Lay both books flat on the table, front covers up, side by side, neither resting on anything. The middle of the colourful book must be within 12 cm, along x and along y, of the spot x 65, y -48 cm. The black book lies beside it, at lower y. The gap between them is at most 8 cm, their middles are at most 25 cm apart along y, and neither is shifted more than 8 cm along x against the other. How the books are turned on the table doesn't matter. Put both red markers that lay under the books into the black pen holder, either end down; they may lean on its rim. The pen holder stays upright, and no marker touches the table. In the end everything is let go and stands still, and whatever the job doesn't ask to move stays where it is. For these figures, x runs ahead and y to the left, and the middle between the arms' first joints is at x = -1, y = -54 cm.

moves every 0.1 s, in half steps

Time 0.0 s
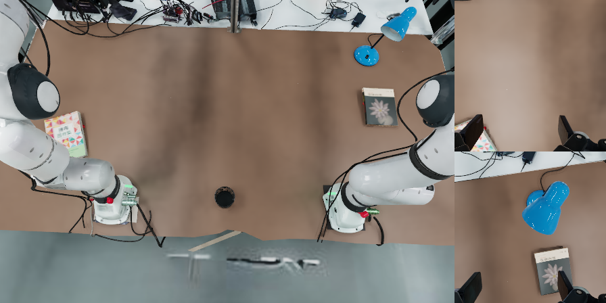C571 R673663446506598517598497482088e645625321 L377677441502600500599498490087e374621322

R506514497500500504500 L481510492500498496500
R514530494501500507500 L463520485500496491500
R529554488503502515500 L430536470502494483500
R533566484504502518500 L417542460505494478500
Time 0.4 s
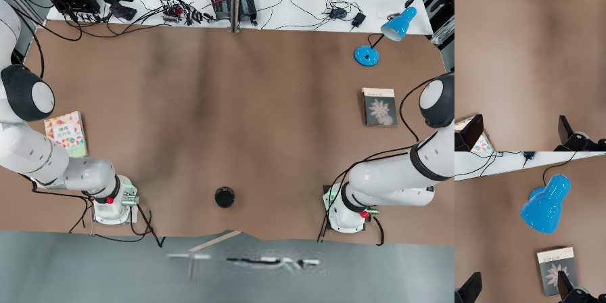C571 R677670445499599517598505481088e646624320 L367682437510599500599490493087e371620318

R540580480504500522494 L404552454504492475500
R542586481505500525494 L403554453504492475500
R544590480505502525493 L404556456504492475500
R544588480505502525500 L406556455504490475500
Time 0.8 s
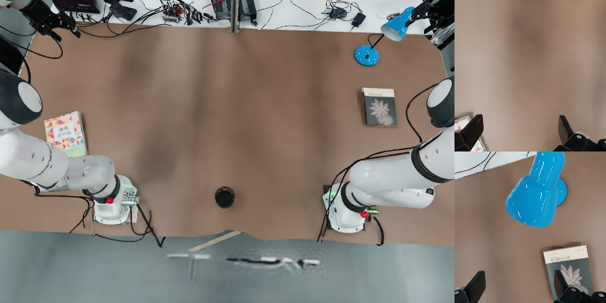C571 R687689440482596519595522480080e650624318 L345694427528596503596472500087e367619312

R539586482505502525495 L407558453504490475500
R542588484505502525500 L409560454506492476500
R546588481506502523495 L409566454506492476500
R543588482505500525500 L409566454504492475500
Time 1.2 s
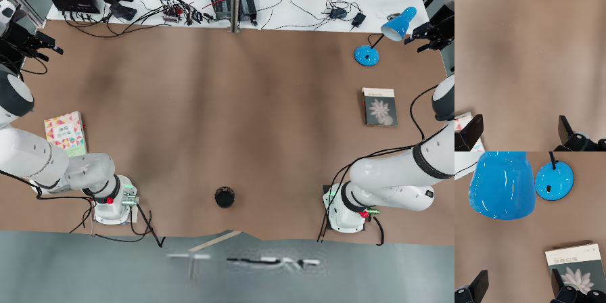C571 R696708436465591522589540479074e656627321 L326707416544589509589456505087e361620314

R542586484505502525495 L413568454503492477495
R545586483505502525500 L414566452503492477495
R545584483505502525495 L417568452503494477493
R545584483505500525500 L417570452503494477500
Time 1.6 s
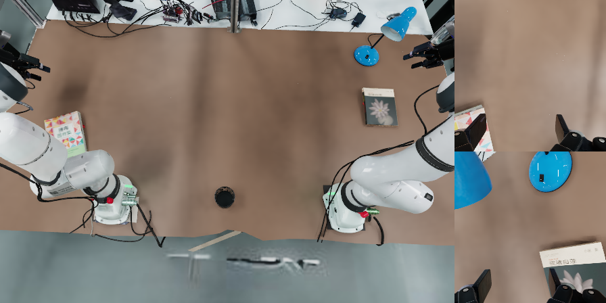C571 R705726431449582525580556479068e666633327 L307722405558581513580441510080e352625322

R546586486505500525495 L417574452503492477494
R546584486505502525500 L422574452503492477500
R544584485505502525495 L423576448505494478494
R547582484505502525500 L425576449504494480500
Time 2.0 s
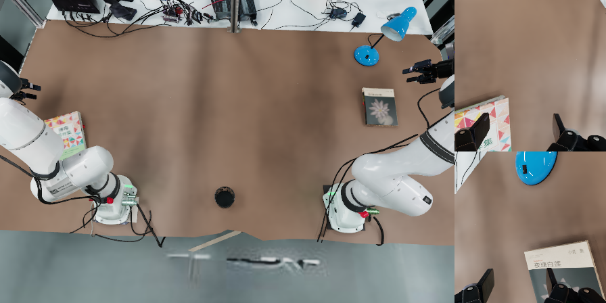C571 R714743428437573528570568479064e677644333 L293737395568571518570430513076e340634332

R547584484505500525495 L427580450502492479492
R548584487505500525500 L428580448502494479500
R546580486503502524500 L431582447504494480491
R545578488504502522500 L432584448503494481495
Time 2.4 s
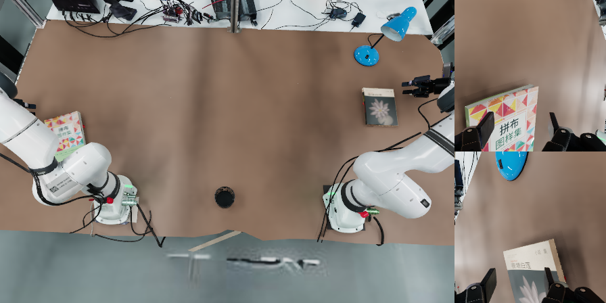C571 R724764423424558531554582480059e693665337 L277757382577559524557419516064e319654336

R537562490504500518500 L438580451503494481491
R531548494503500515500 L439580452503494481495
R522528498502500510495 L453562464503496486492
R516520499502500508495 L465546472503498490500
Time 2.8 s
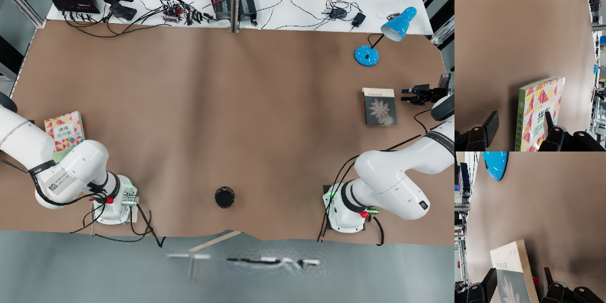C571 R730774421419550532546587482055e701682336 L266773372582549528546413516055e305673332

R506508501 L484514492
L494502499
R501496503 L501494503
R501496503 L500496500
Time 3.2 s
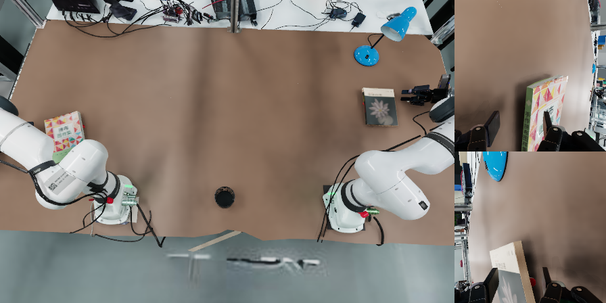C571 R730774421419548532545588482054e702685336 L265774372583548528546412516054e303677331

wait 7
R500504500 L500504500
R500510500 L500510500
R500514500 L500514500
R500514500 L499518502
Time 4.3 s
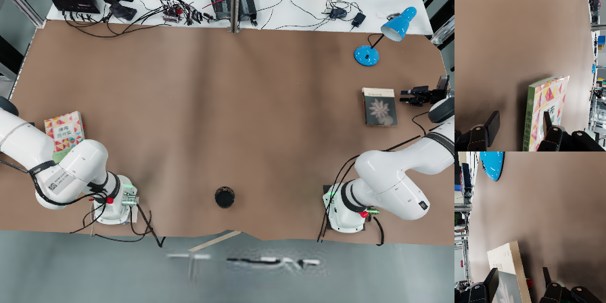C571 R730776421418548532545588482054e703687336 L265776371583548528545412516054e303678331

R500512500 L498516504
R502512501 L496514503
R502512501 L496514503
R502514501 L497516501
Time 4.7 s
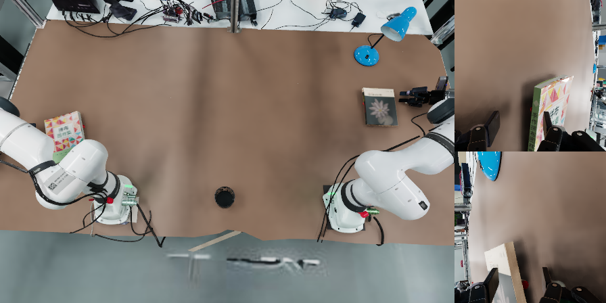C571 R730778421418548532544588483054e703688336 L265778371583548528545412516054e303679331

R500518500 L498516504
R500500500 L500500500
R500500500500500500500
hold
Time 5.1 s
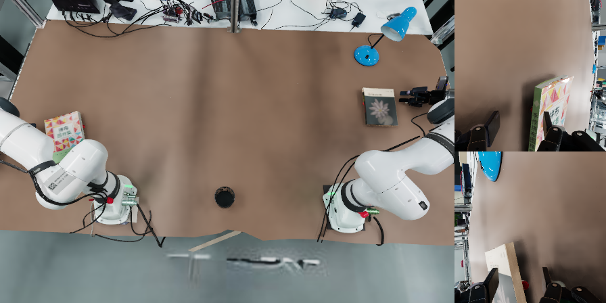C571 R730778421418547533544588483054e703688336 L265778371583548529545412516054e302679331

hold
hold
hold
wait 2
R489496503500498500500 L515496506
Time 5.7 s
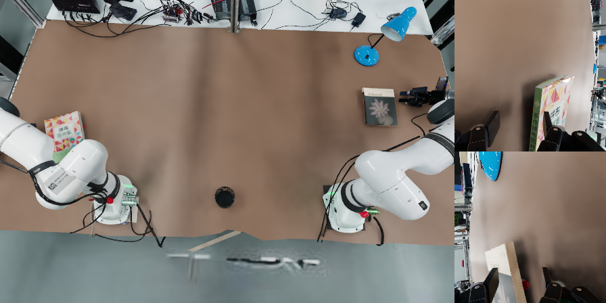C571 R730778421418547533544588483054e703689336 L265778371583548529545412516054e303678331

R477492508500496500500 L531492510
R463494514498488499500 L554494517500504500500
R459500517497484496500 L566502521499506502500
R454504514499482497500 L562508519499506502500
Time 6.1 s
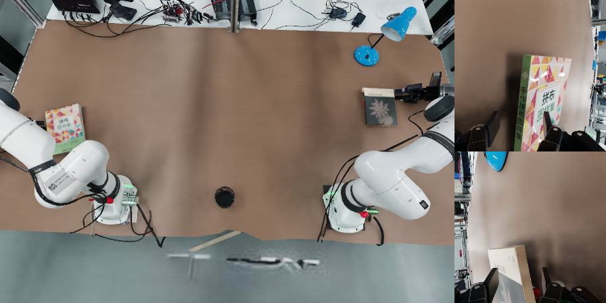C571 R722777424416548525546588486054e700688339 L276778375584548526546412515054e308671335

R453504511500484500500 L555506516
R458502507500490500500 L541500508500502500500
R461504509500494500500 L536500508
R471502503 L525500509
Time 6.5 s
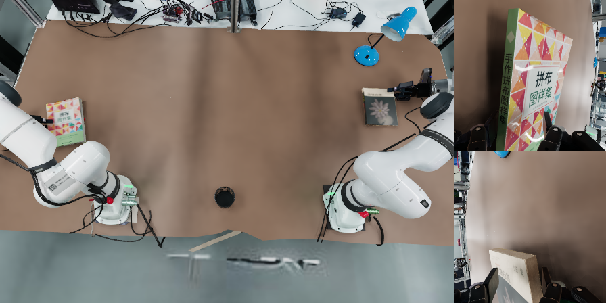C571 R714778426414548518547587489054e698687342 L285778377584549524546413514054e312666338

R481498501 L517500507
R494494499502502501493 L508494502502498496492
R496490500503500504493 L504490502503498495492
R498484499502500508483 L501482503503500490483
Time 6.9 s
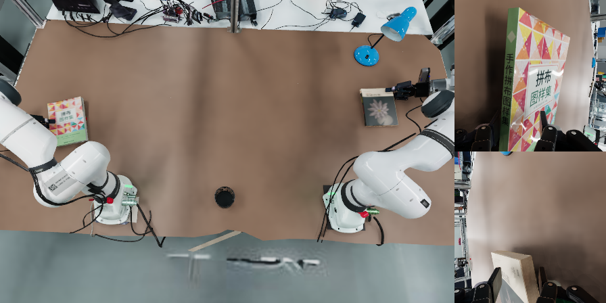C571 R712777426414547519546588490045e697685342 L287777378585547525545412513044e312665338

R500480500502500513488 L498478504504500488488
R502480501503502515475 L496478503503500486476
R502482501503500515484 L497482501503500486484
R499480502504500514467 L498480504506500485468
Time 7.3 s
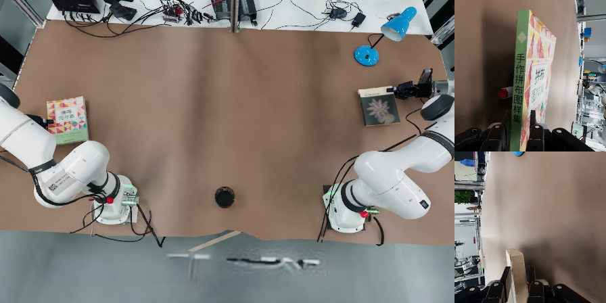C571 R712773426410538520537592491021e699690340 L287774377589539525537408511020e310668336

R499478502502500513477 L500478504505498487478
R499478502502502508482 L500474504503498490483
R496472503501500507483 L501470503502500492485
R494454503502500510483 L504452505502500492485
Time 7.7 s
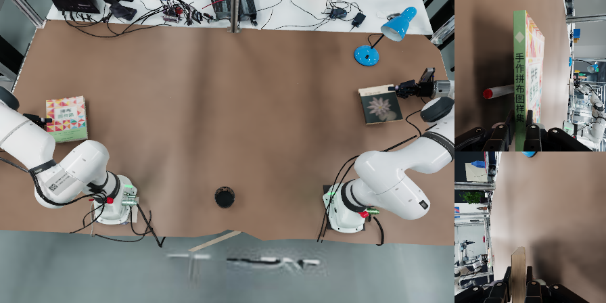C571 R711769426408533520532594493018e701692339 L287770378591533526532406509016e308670335

R492440502502500510490 L507438504503500490485
R495440502503502511490 L507434504504498488490
R491444500503500511490 L510440503502500488490
R493468501501500507490 L507468504502500492490
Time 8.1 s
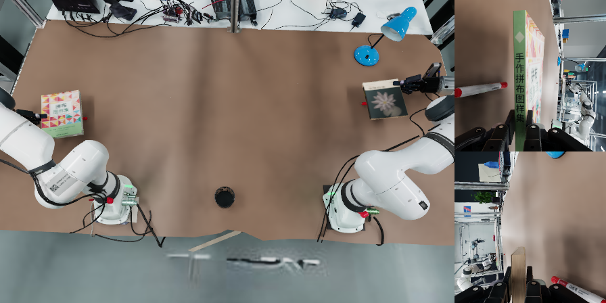C571 R710758427406527520527596494018e701688338 L288759378593527526526404508016e309666333

R496488500 L501484503
R499496502 L499492502
R497496501 L500492500
R497496501 L500492500
R497494501 L501492503
R500494500 L501494503
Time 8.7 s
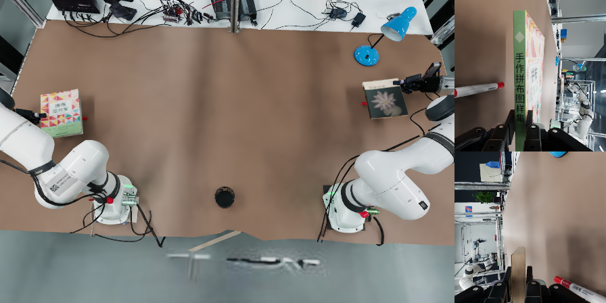C571 R710757427406527520526596494018e701688338 L288758378593526527525404507016e309666333

L499496502
hold
hold
hold
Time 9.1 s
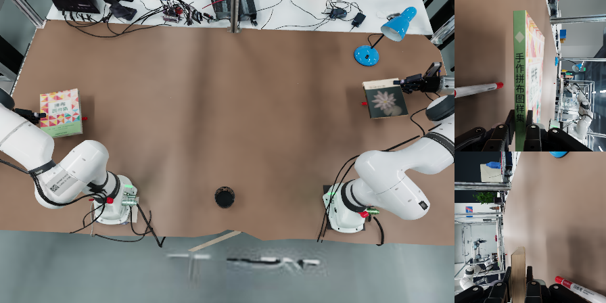C571 R710757427406526521526596494018e700686338 L288758378593526527525403507016e309665333

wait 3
R479500498 L523500508
R456498497 L545498517
R420498496 L582498532500504500490
R400498497500502500490 L602500538
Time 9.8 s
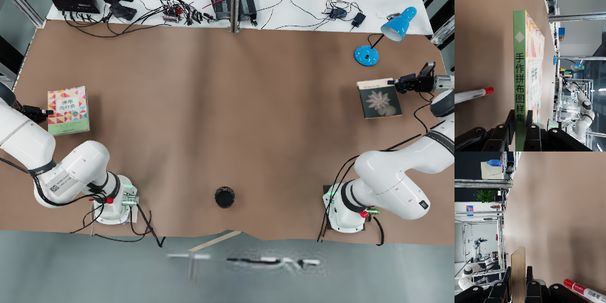C571 R699756426405526520525597494018e697676339 L300757383594525525524403507016e314660336

R383500495 L618500542499506502490
R379500497 L621502541
R377498501 L622498544501504503490
R377498505 L620500543502504501490
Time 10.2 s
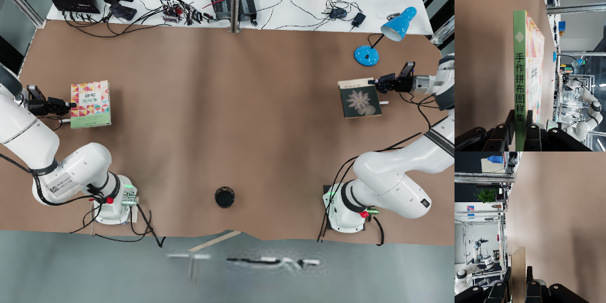C571 R674756426405525520524597494018e687660339 L325757393594525521524403506016e326650340

R378500508501504498490 L621500541500506500490
R380500509 L620498543499504502490
R379498511 L620498543501504503490
R380498513 L620498543501504503490
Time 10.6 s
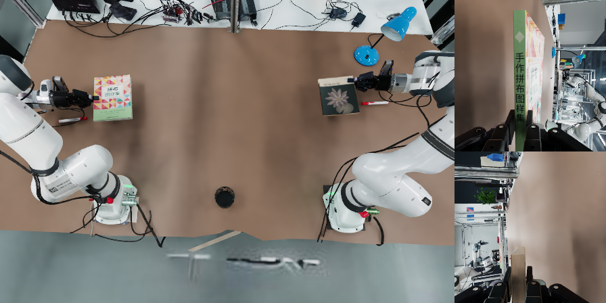C571 R649755429406525522525597494018e678650340 L350756402595525517525403505016e336643342

R381502519 L618500542499504502490
R381502519 L617500544499504502490
R381500523 L619498545500504500490
R382498526501502498490 L619500545502504501490
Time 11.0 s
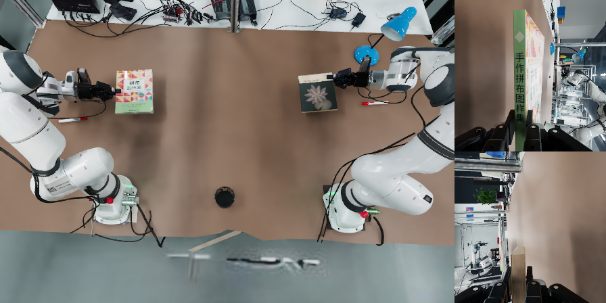C571 R624755433406525522525597494018e669647342 L375756411596525513525403504016e346640345

R383500529 L617502544501504503490
R385502530 L618498542499504502490
R386502532 L617496544499504502490
R386502535500502500490 L617500544500506500490
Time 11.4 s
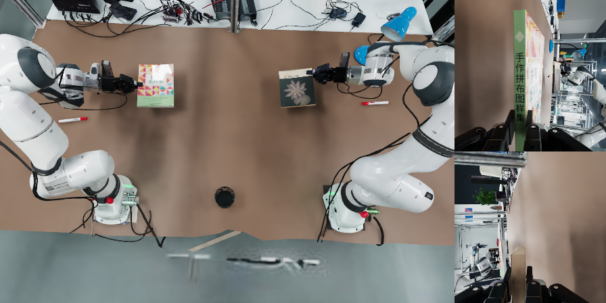C571 R599755440406526523525597493018e661647346 L401755420596525509525403503016e355640348

R386502539 L616502546
R385502541 L617502548500504500490
R386502544 L615504547501504503490
R386502544501502498490 L618500547501506503490
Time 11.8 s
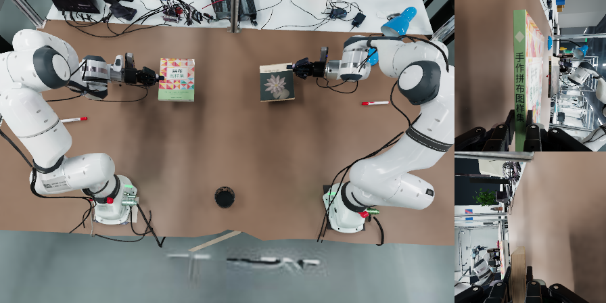C571 R575755448406526523525597493018e652651352 L426755430597525505525403502016e363642353

R391506544 L617502548501506503490
R391506544 L613504546
R401520542499502497490 L605516545499504502490
R410532538498502495490 L598528541500504504490
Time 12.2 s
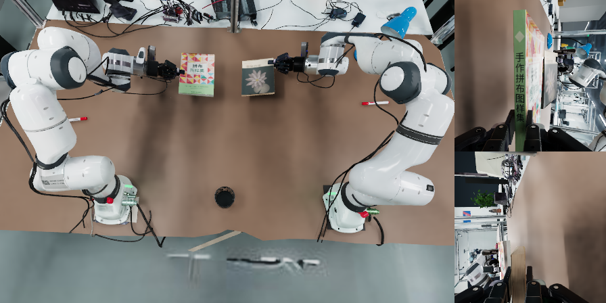C571 R553757456407527524526596492018e643658358 L450756439596526502526404501016e371648359

R430552529499502493490 L576552531501504507490
R445560523498500490490 L559564525502502510490
R472556515498500492490 L533560511500500509490
R485542508499500493490 L519546508501500507490
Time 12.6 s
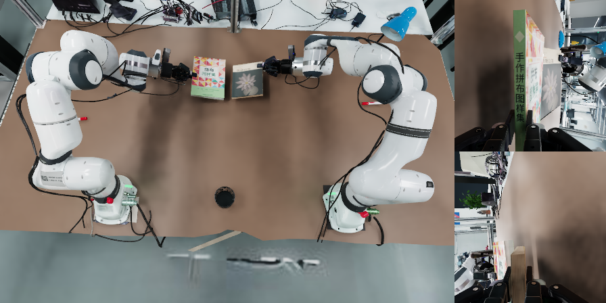C571 R543769459409533524531594490018e636667363 L461768442595532500532405501016e377657365

R495524504500500496514 L504526505501500507514
R499518502501500494500 L499520502502500505500
R495514502500498491511 L503518499502500510513
R493516501498498487500 L504522497501500514500
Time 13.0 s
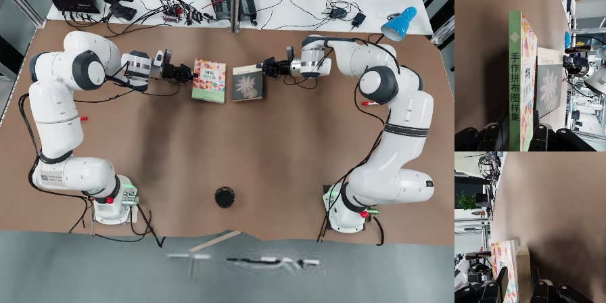C571 R543772460410537524535593490030e634668364 L462771443593536501536407501029e379658366

R488518501495498484507 L508522498501500519509
R488520501495498479509 L510520498500502521510
R493522501497498480513 L504524497500502521513
R497522501498500483506 L499526497500500518505
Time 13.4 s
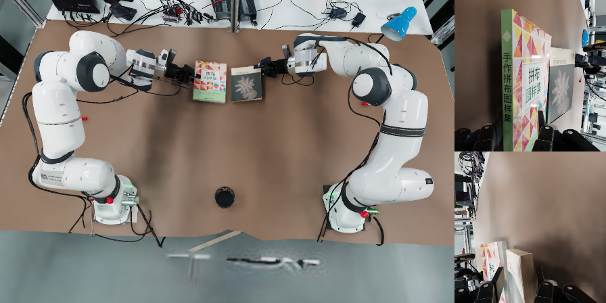C571 R541776460415548523546588487042e629668363 L464775443588547500547412501042e383656365

R516520495498500490500 L483522498501500512500
R529514493 L470516497
R541506488 L454508498
R544500485 L452502497
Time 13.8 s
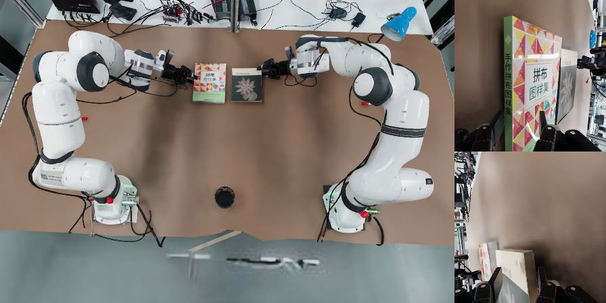C571 R547778459416550523548587486045e630666362 L458777443587549500549413501044e382656364

R542484484500498496500 L453486495502500505500
R540472485500498491500 L455478494502500510500
R522480489499498493500 L474486493500502509500
R506498492 L489502494499502506500
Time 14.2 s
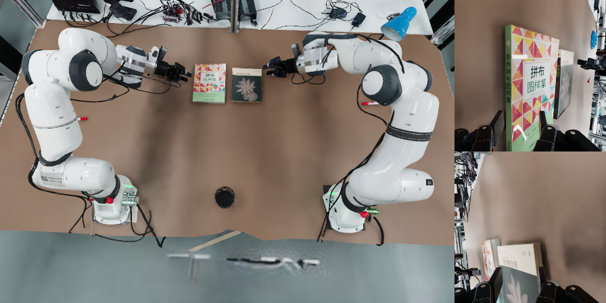C571 R553773457418552522550585485045e633660359 L451772443586552500552414501044e380651362

R500514496 L498514495
R501508498 L496512500
L495506502
L496508500
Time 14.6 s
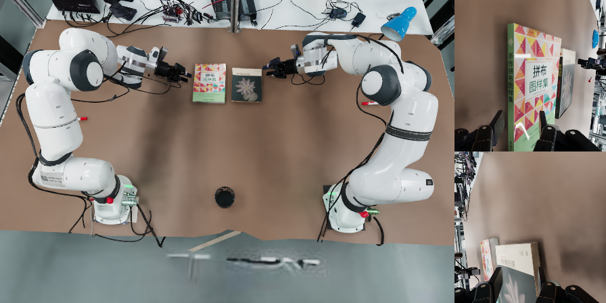C571 R553774457418553522551585486045e633660360 L451773443585552500552415501044e380652362

R501504498 L499506497
L498504499
hold
hold
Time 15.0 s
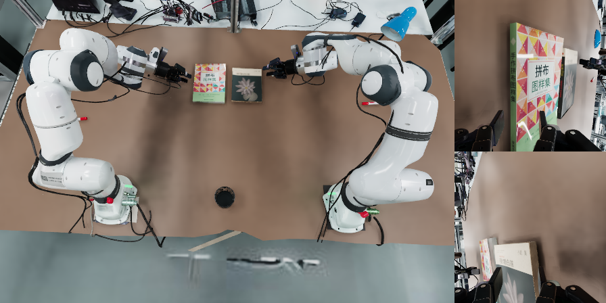C571 R553774457418553522551585486045e633660360 L451774443585553500553415501044e380652362

hold
hold
R505476498 L495476497
R514452496501498498500 L488452498502502501500
R537436486502488492500 L464436488503508506500
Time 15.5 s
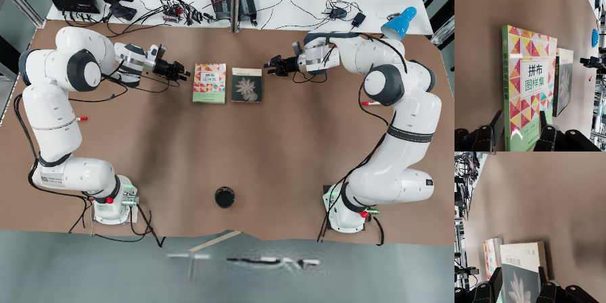C571 R555768457419554521553584488045e633657358 L449768443584554499554416499044e380648359

R554442474504480488500 L446442478503512511500
R579470467505470482500 L423470466505522516500
R592490463508462477500 L409488458508530520500
R607502457508456472500 L390502451507534524500
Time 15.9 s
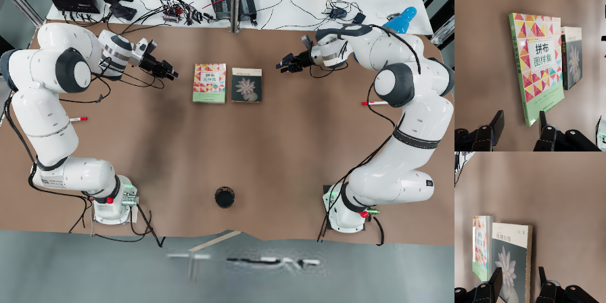C571 R572763451424565506565575507045e637649352 L432762436575565488563424484044e377641353

R612502455511452472500 L381502446511536526500
R616502455511450472500 L380500445512538529500
R616502457509452471500 L381500446510538528500
R613500458510452469500 L381502446510538528500
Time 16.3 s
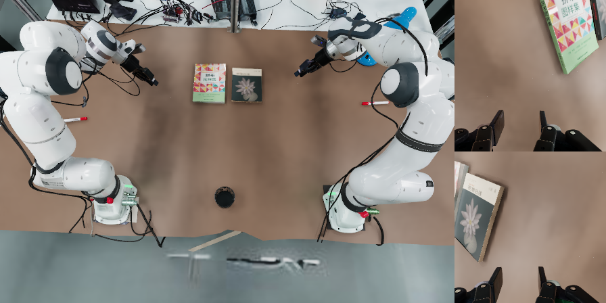C571 R596763442442580487572558538045e639645349 L407763425555580476569440459044e374635346

R614500456511450470500 L380504445512538529500
R615500454511450470500 L380502445512538529500
R616504455511452470500 L380502448512538529500
R616502455511452470500 L380504448512538529500
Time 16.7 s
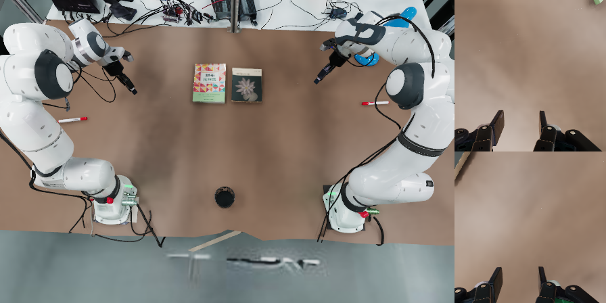C571 R618764435464591479565541565045e640641345 L384764416533590471565456438044e373630340

R615502454511452470500 L380504448514538530500
R616502455511452470500 L381504446514538530500
R616504455513452471500 L379504447512538529500
R614502456513454471500 L379504447513538527500
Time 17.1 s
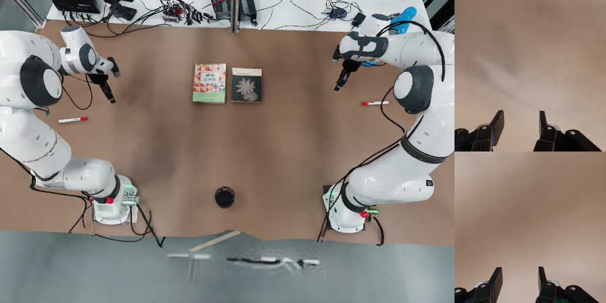C571 R645764426497598480540519590045e641634337 L356765404501597475548477415044e371624329

R615502454513454471500 L380502450515538528500
R616502455512452468500 L382502449515536528500
R616502455512452468500 L384502450513536527500
R603502459512458473500 L398502457512532524500
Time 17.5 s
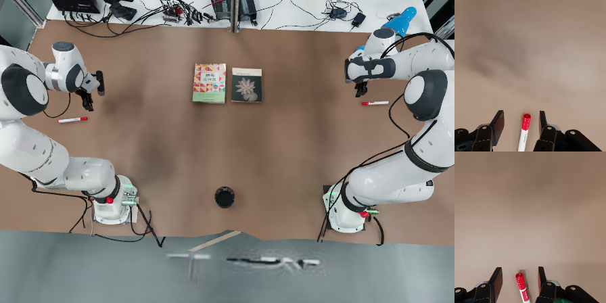C571 R669765418524597493509505600045e642628329 L331765394477596487526493404044e367621319

R591502465509462478500 L411502462511528522500
R563500475506474485500 L442502474508518515500
R541500483506486489500 L461500484506512510500
R515498492503494495500 L484498496503506504500
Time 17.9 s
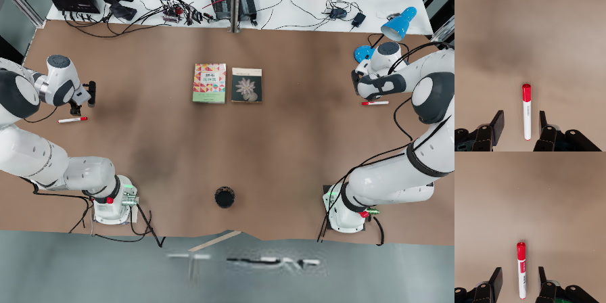C571 R681765414534594502492500600045e644626324 L320766389467594495514499401044e365620314

R504500493 L496498498
R499500497
hold
R502498496
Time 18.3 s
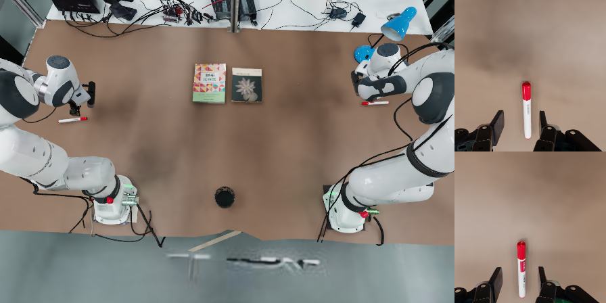C571 R681765414535594503491500600045e644626324 L319765389466594495513500401044e365620314

R502500496
hold
hold
hold
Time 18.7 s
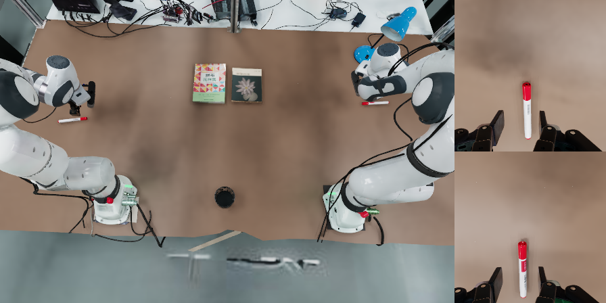C571 R681765413534594503492500600045e644626324 L320765389466594495513500401044e365620315

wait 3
R508516498 L494518499
R514532499500502500500 L489534499
R522554501500502500495 L482554500
R526560502500504500495 L477560501
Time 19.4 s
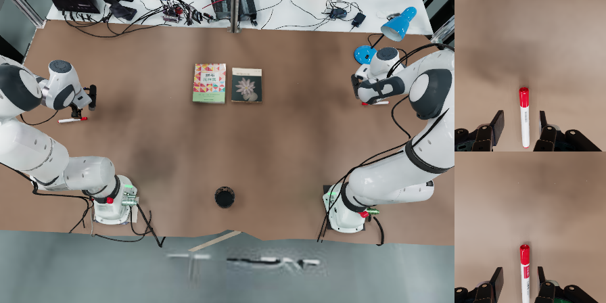C571 R684771412534594502493501600043e644628328 L318771388467594495513499401044e364621319

R526558502502504501495 L477558501502500501493
R523550503 L479554500502500501493
R517538502 L486540501502502501495
R514530503501502498500 L487528502
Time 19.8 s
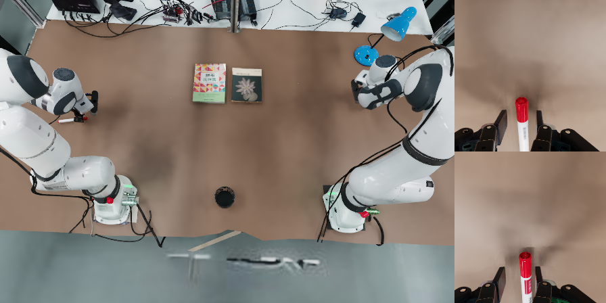C571 R688782412534594501495501600037e647633336 L315782388467594495513500401037e362626331

R507516504501502498493 L492514502500500500493
R503508504501500498493 L495510502500500500493
R499504502500500500465 L499508502500500500466
R499504502500500500470 L499508502500500500471
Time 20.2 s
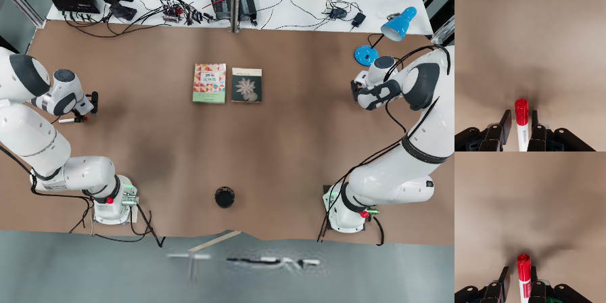C571 R689783412534594501495501600022e647635337 L314784388467594495513499401021e361627333

R502504501500500500474 L499504502502500501474
R501502503500500500484 L501500503502500501485
R497484501500500500486 L503482499500500500486
R495468497500500500486 L504466497500500500486
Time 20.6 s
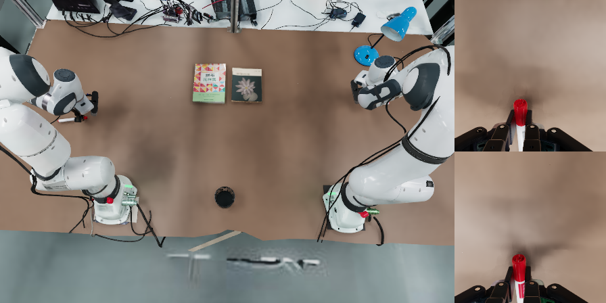C571 R689781413534594501495500600015e646633336 L314782388466594495513500401014e362626330

R485434490500500500486 L514434491500500500486
R476416481 L522418484
R482444486 L517446489
R495486493 L506484494
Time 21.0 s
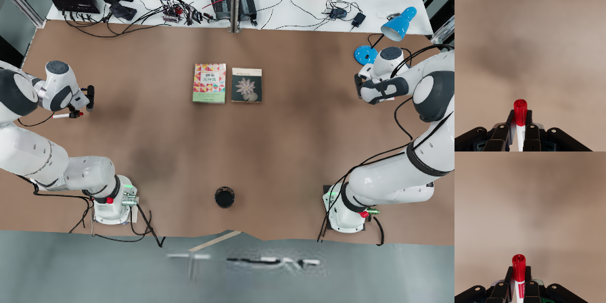C571 R686768410535594501495501600015e645627325 L317769386466594496513500401014e364620315

R502516501 L497516501
R503508504 L497508505
R501496503 L498498504
hold
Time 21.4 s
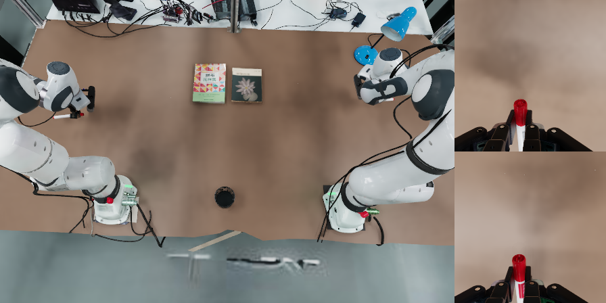C571 R686770411534594501495501600015e645627326 L317770386466594495513500401014e364621317

hold
hold
R480494487498498504490 L521492500499502497490
R460490477498496508490 L542484497499504493490
R429480455495492513490 L582468496496506486490
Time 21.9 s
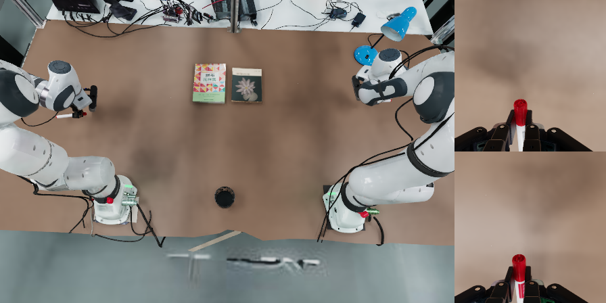C571 R680769407531595501493502600015e644625322 L323768386469595496511499401014e365620313

R415476443493490517490 L600460494495510484490
R399474435491488520490 L618454495494510481490
R394472435491488520490 L620454491495510479490
R393472432491488520490 L622454492493510478490
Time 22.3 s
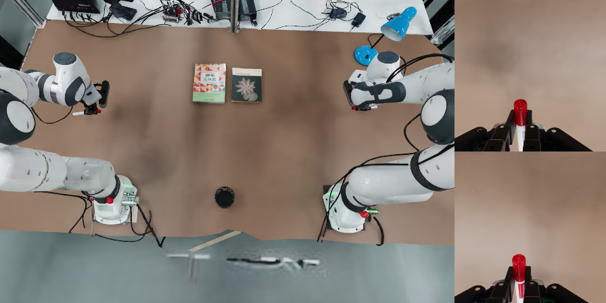C571 R659763394518598497484506598015e641620308 L347759385482598494503495400014e368618299

R393472432491488522490 L621452494495510479490
R393472432491488522490 L623454495495512479490
R392472434491488522490 L621454494495512479490
R391472433491488520490 L621454489493510478490
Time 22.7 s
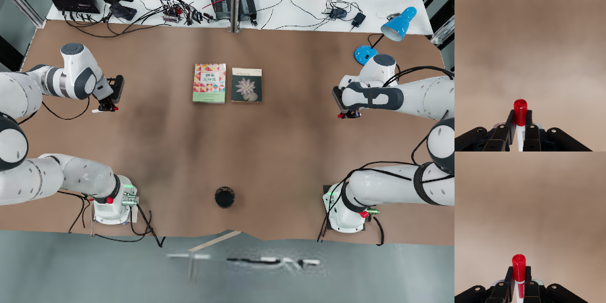C571 R637758380504600491474509596015e638618292 L372749384496600492493492401014e367618289

R394472435491488520490 L622454488493510478490
R394472435491488520490 L621456480493512478490
R392472434491488522490 L621458476495512479490
R392472434491488520490 L621460469496512478490
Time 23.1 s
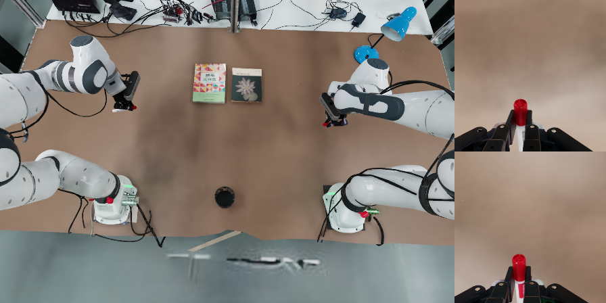C571 R615752366491598484463511592015e639618280 L397740380510599488483490402014e365618284

R394472435491488520490 L619460463494512477490
R392472434491488520490 L615464454494512477490
R394472435491488522490 L615466450494512477490
R393472437491488520490 L613472440494512477490
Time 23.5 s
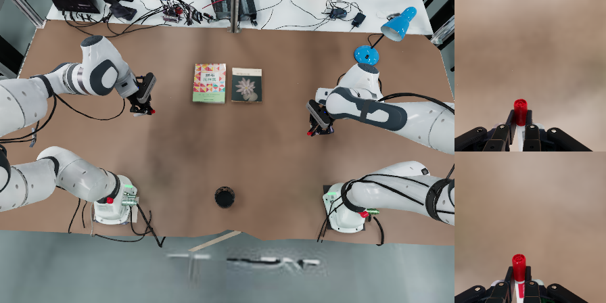C571 R593746352478595476453511588015e643619272 L422733370524595483473490404014e361619281

R391472436491488520490 L610476434494512477490
R392472434491488520490 L605480426494512477490
R394472435491490522490 L603480421494512477490
R393472437491490522490 L595486415496512478490
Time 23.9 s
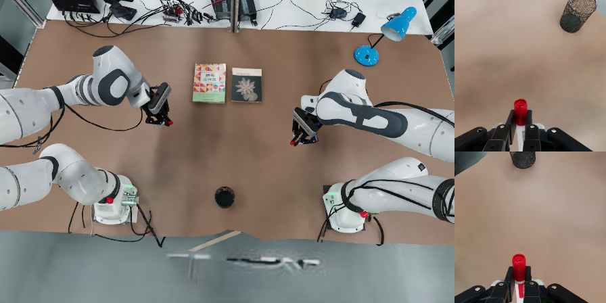C571 R571740338467589468445509583015e646620271 L443728354538589476462491408014e356621279

R391472436491488520490 L592490411496512478490
R391472436491488520490 L585494404496510478490
R391472437491488520490 L582496401496510478490
R391474440491488520490 L573500396496510478490
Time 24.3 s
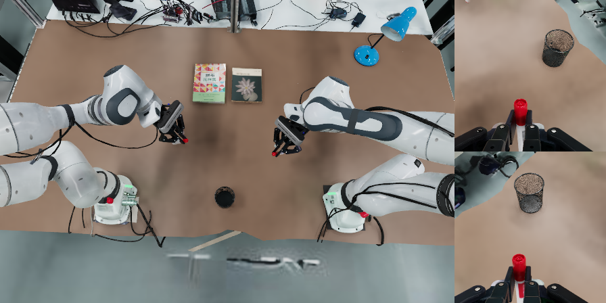C571 R549734324458581459436506576015e646619274 L460727333548582469453494412014e350622279

R392474438491488520490 L571502393495510479490
R404476447492490519490 L562506395497510480490
R420480455494492515490 L559506398498508483490
R445486471496496512490 L542508420499504486490
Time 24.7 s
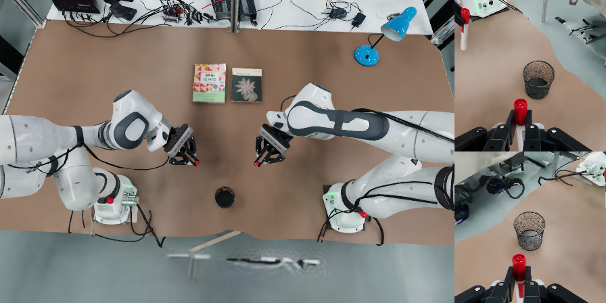C571 R531729313452574452430502571015e642618280 L472728311556574463446498416014e346623282

R462492482498498508490 L530506439498504490490
R484498496 L514502473498502495490
R491500500 L507502495
R496500503 L502500505e507498490
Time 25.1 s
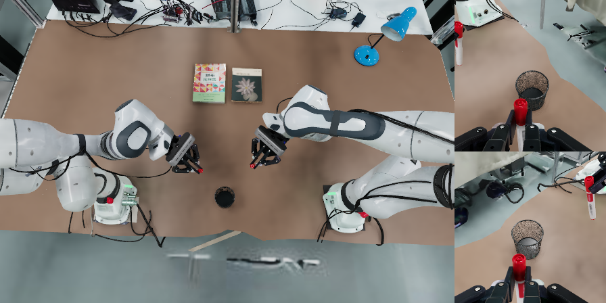C571 R527729311451572451429500571015e640618281 L475728306558572462445500416014e346623283

Le506498492
hold
hold
hold
hold
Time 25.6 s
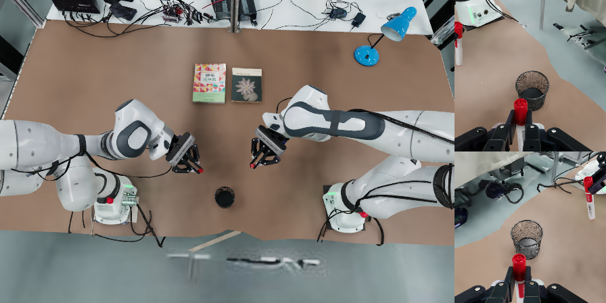C571 R527729312451572451430500571015e640618281 L475728306558572462445500416014e347623283

hold
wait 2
R483496484496500503490
R466490466493500505490
R442484442491498509490
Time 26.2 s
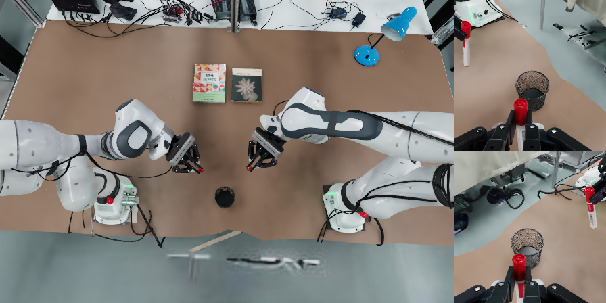C571 R522727307449569448429501571015e638618282 L475728306558572462445500416014e347623283

R431482434489500512490
R425480428488502514490
R424480430488500514490
R426478431487500511490
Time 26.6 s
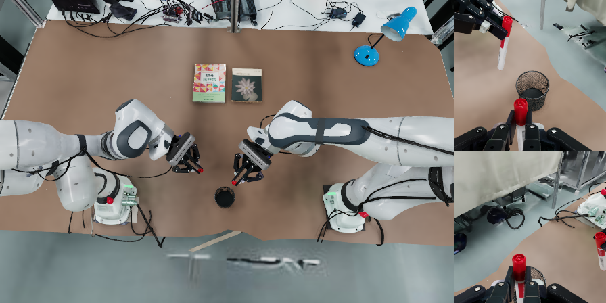C571 R507722292443559442429500571015e633618284 L475728306558572462445500416014e347623282

R426480431487500511490
R440496446490500510490
R453506457494502508490
R473532479495502504490
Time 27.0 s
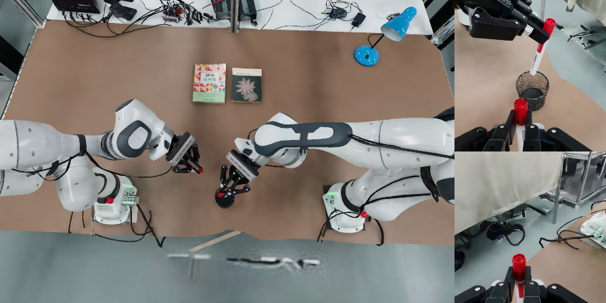C571 R496722281439551439429501571015e625618288 L475728306558572462445500416014e347623282

R485550485
R496572495
R496576500
R497572501
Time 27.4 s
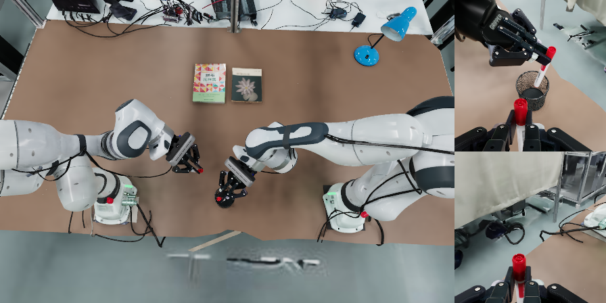C571 R495737280439551439430501571015e615621294 L475728306558572462445500416014e347623282

R497568501
R498560499
R498558499
R498544499
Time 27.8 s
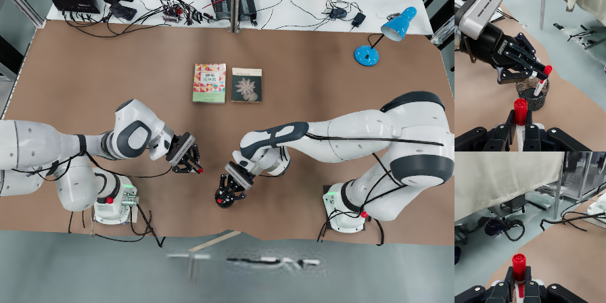C571 R495750280439550439430501571015e606625299 L475728306558572462445500416014e347623282

R497532501
R497514501
R498504499
R500500500501500503514
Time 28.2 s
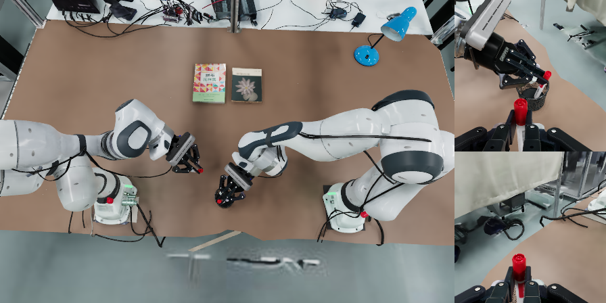C571 R494753280439550439430501571015e603626301 L475728306558572462445500416014e347623282

R500502500499500502514
R502500501500500500526
R504496502500498500517
R514482512500498500509
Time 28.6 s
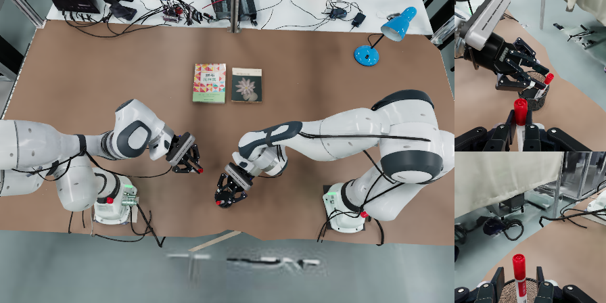C571 R495753280439550439430500571040e604626301 L475728306558572462445500416014e347623282

R525470522
R547456543501500498500
R561452552
R576460565506498494500
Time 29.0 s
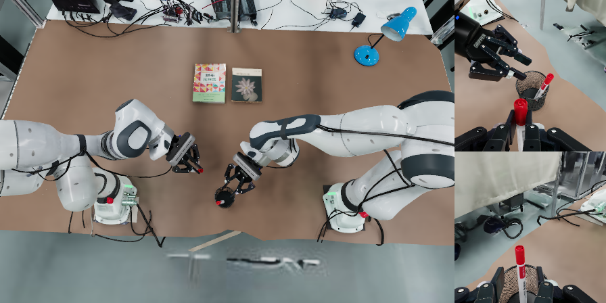C571 R504745290439551440430500571040e614622297 L475728306558572462445500416014e347623282

R583472574506498492500
R580480572507498490500
R575480564504498493500
R557484546504498493500
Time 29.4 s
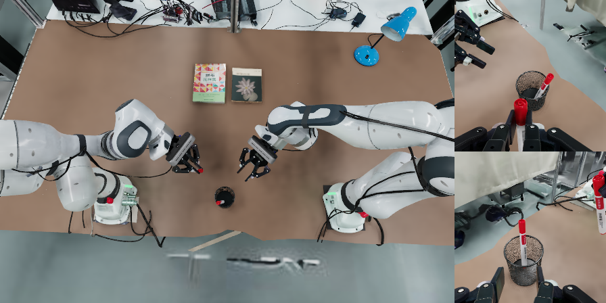C571 R519741305442557442430500571040e625619293 L475728306558572462445500416014e347623282

R543488534
R521494511
R508498502
R504500497
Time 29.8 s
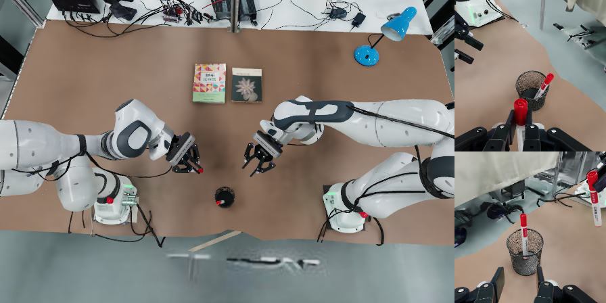C571 R522740308442558442429500571040e627618292 L475728306558572462445500416014e347623282

hold
hold
hold
hold
hold
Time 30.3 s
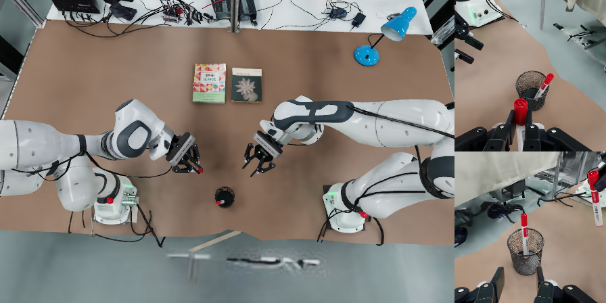C571 R522740308443558442429500571040e628618292 L475728306558572462445500416014e348622283

L522494489492500494490
L541488479484498487490
L571482465475498480490
L585476459469496477490
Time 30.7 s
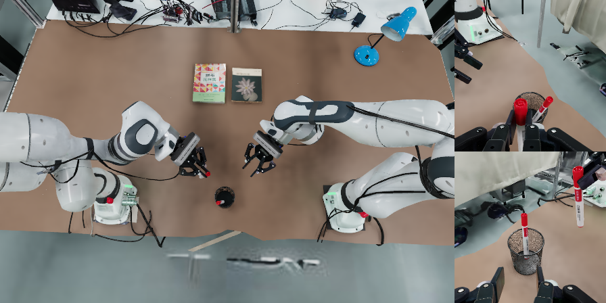C571 R523740308443558442429500571040e628618292 L485725300565560453446493416014e355620288

L593472457467496476490
L587476460469496477490
L569490469475498480490
L553506476482498483490
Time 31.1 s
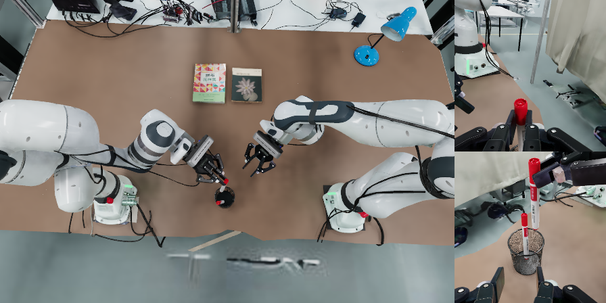C571 R523740308443558442429501571040e628618292 L501722292574538444446484417014e371617296

L530534486489498492490
L516552491496498495490
L504570497
L503574499
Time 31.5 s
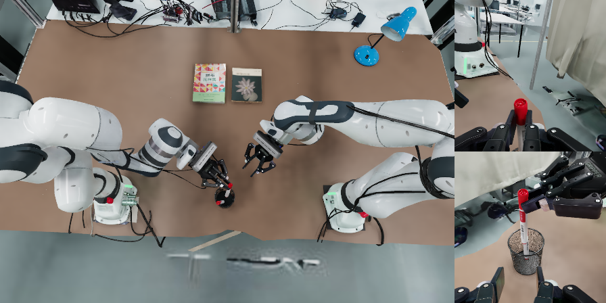C571 R523740308443558442429501571040e628618292 L504733291575534444446483417014e386618299

L502574501
L502568501
L502560501
L500558500
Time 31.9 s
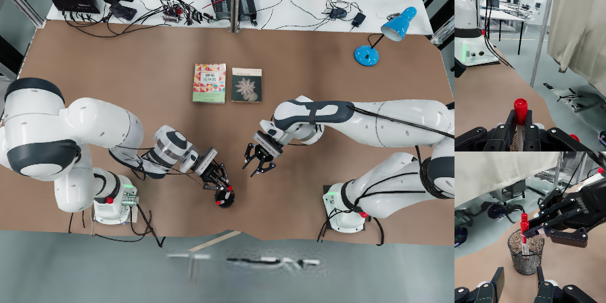C571 R523740308443558442429501571040e628618292 L505747291575534444446483417014e399622303

L500546500
L499534502
L499514502
L499506502
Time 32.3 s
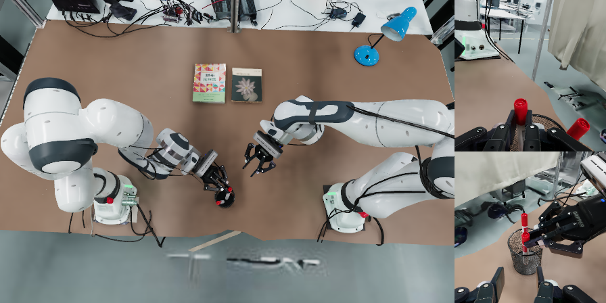C571 R523740308443558442429501571040e628618292 L505753291576534444446483417014e406625305

L500502500500502500515
L500504500500502500515
L497502501499500502527
L495498502499500502518
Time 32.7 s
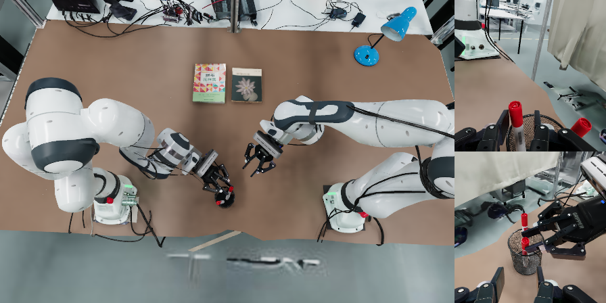C571 R523740308443558442429501571040e628618292 L505754291575534444446482418036e405624306

L477484513500500500508
L462472525
L424458537511502506500
L402452539519504510500
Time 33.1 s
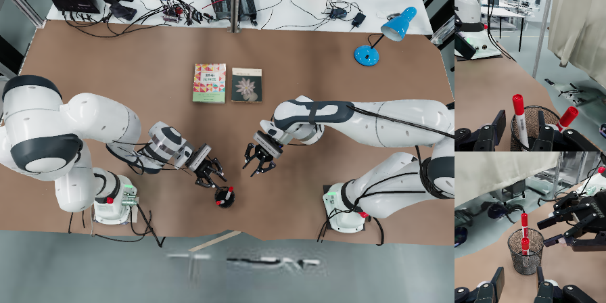C571 R523740308443558442429501571040e628618292 L495748297574538445446486417040e394621304

L390452532530502516500
L392460524534502518500
L413476515530502516500
L435480511521502511500
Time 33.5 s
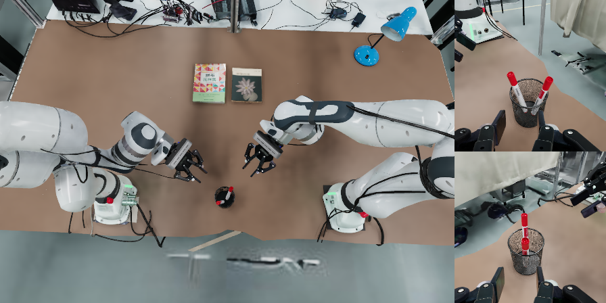C571 R523740308443558442429501571040e628618292 L476741302569556454446499416040e362618293

L468494506510502507500
L490498502e488504485
hold
hold
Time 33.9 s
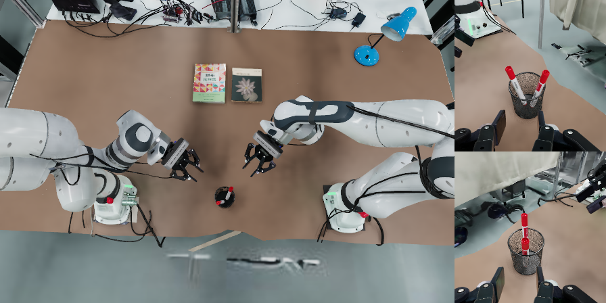C571 R523740308443558442429501571040e628618292 L474740303567559456445500417040e357619290

hold
hold
hold
hold
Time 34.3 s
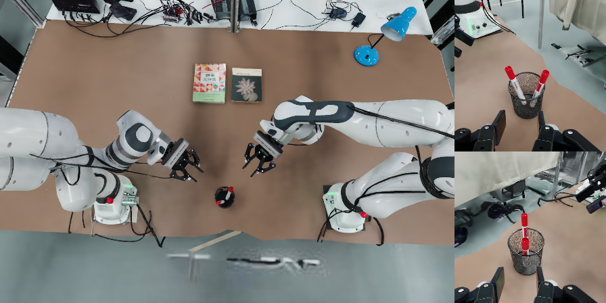C571 R523740308443558442429501571040e628618292 L474740303567559455445500417040e357619290

hold
hold
hold
hold
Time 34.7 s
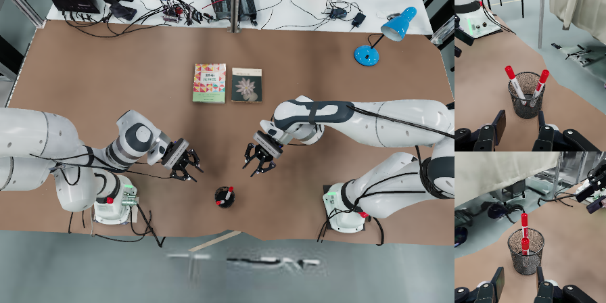C571 R523740308443558442429501571040e628618292 L474740303567559455445500417040e357619290

hold
hold
hold
hold
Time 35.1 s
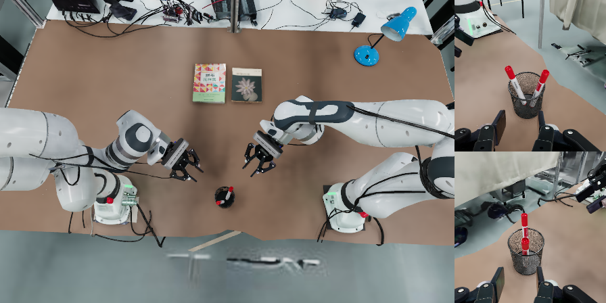C571 R523740308443558442429501571040e628618292 L474740303567559456445500416040e357619290

done
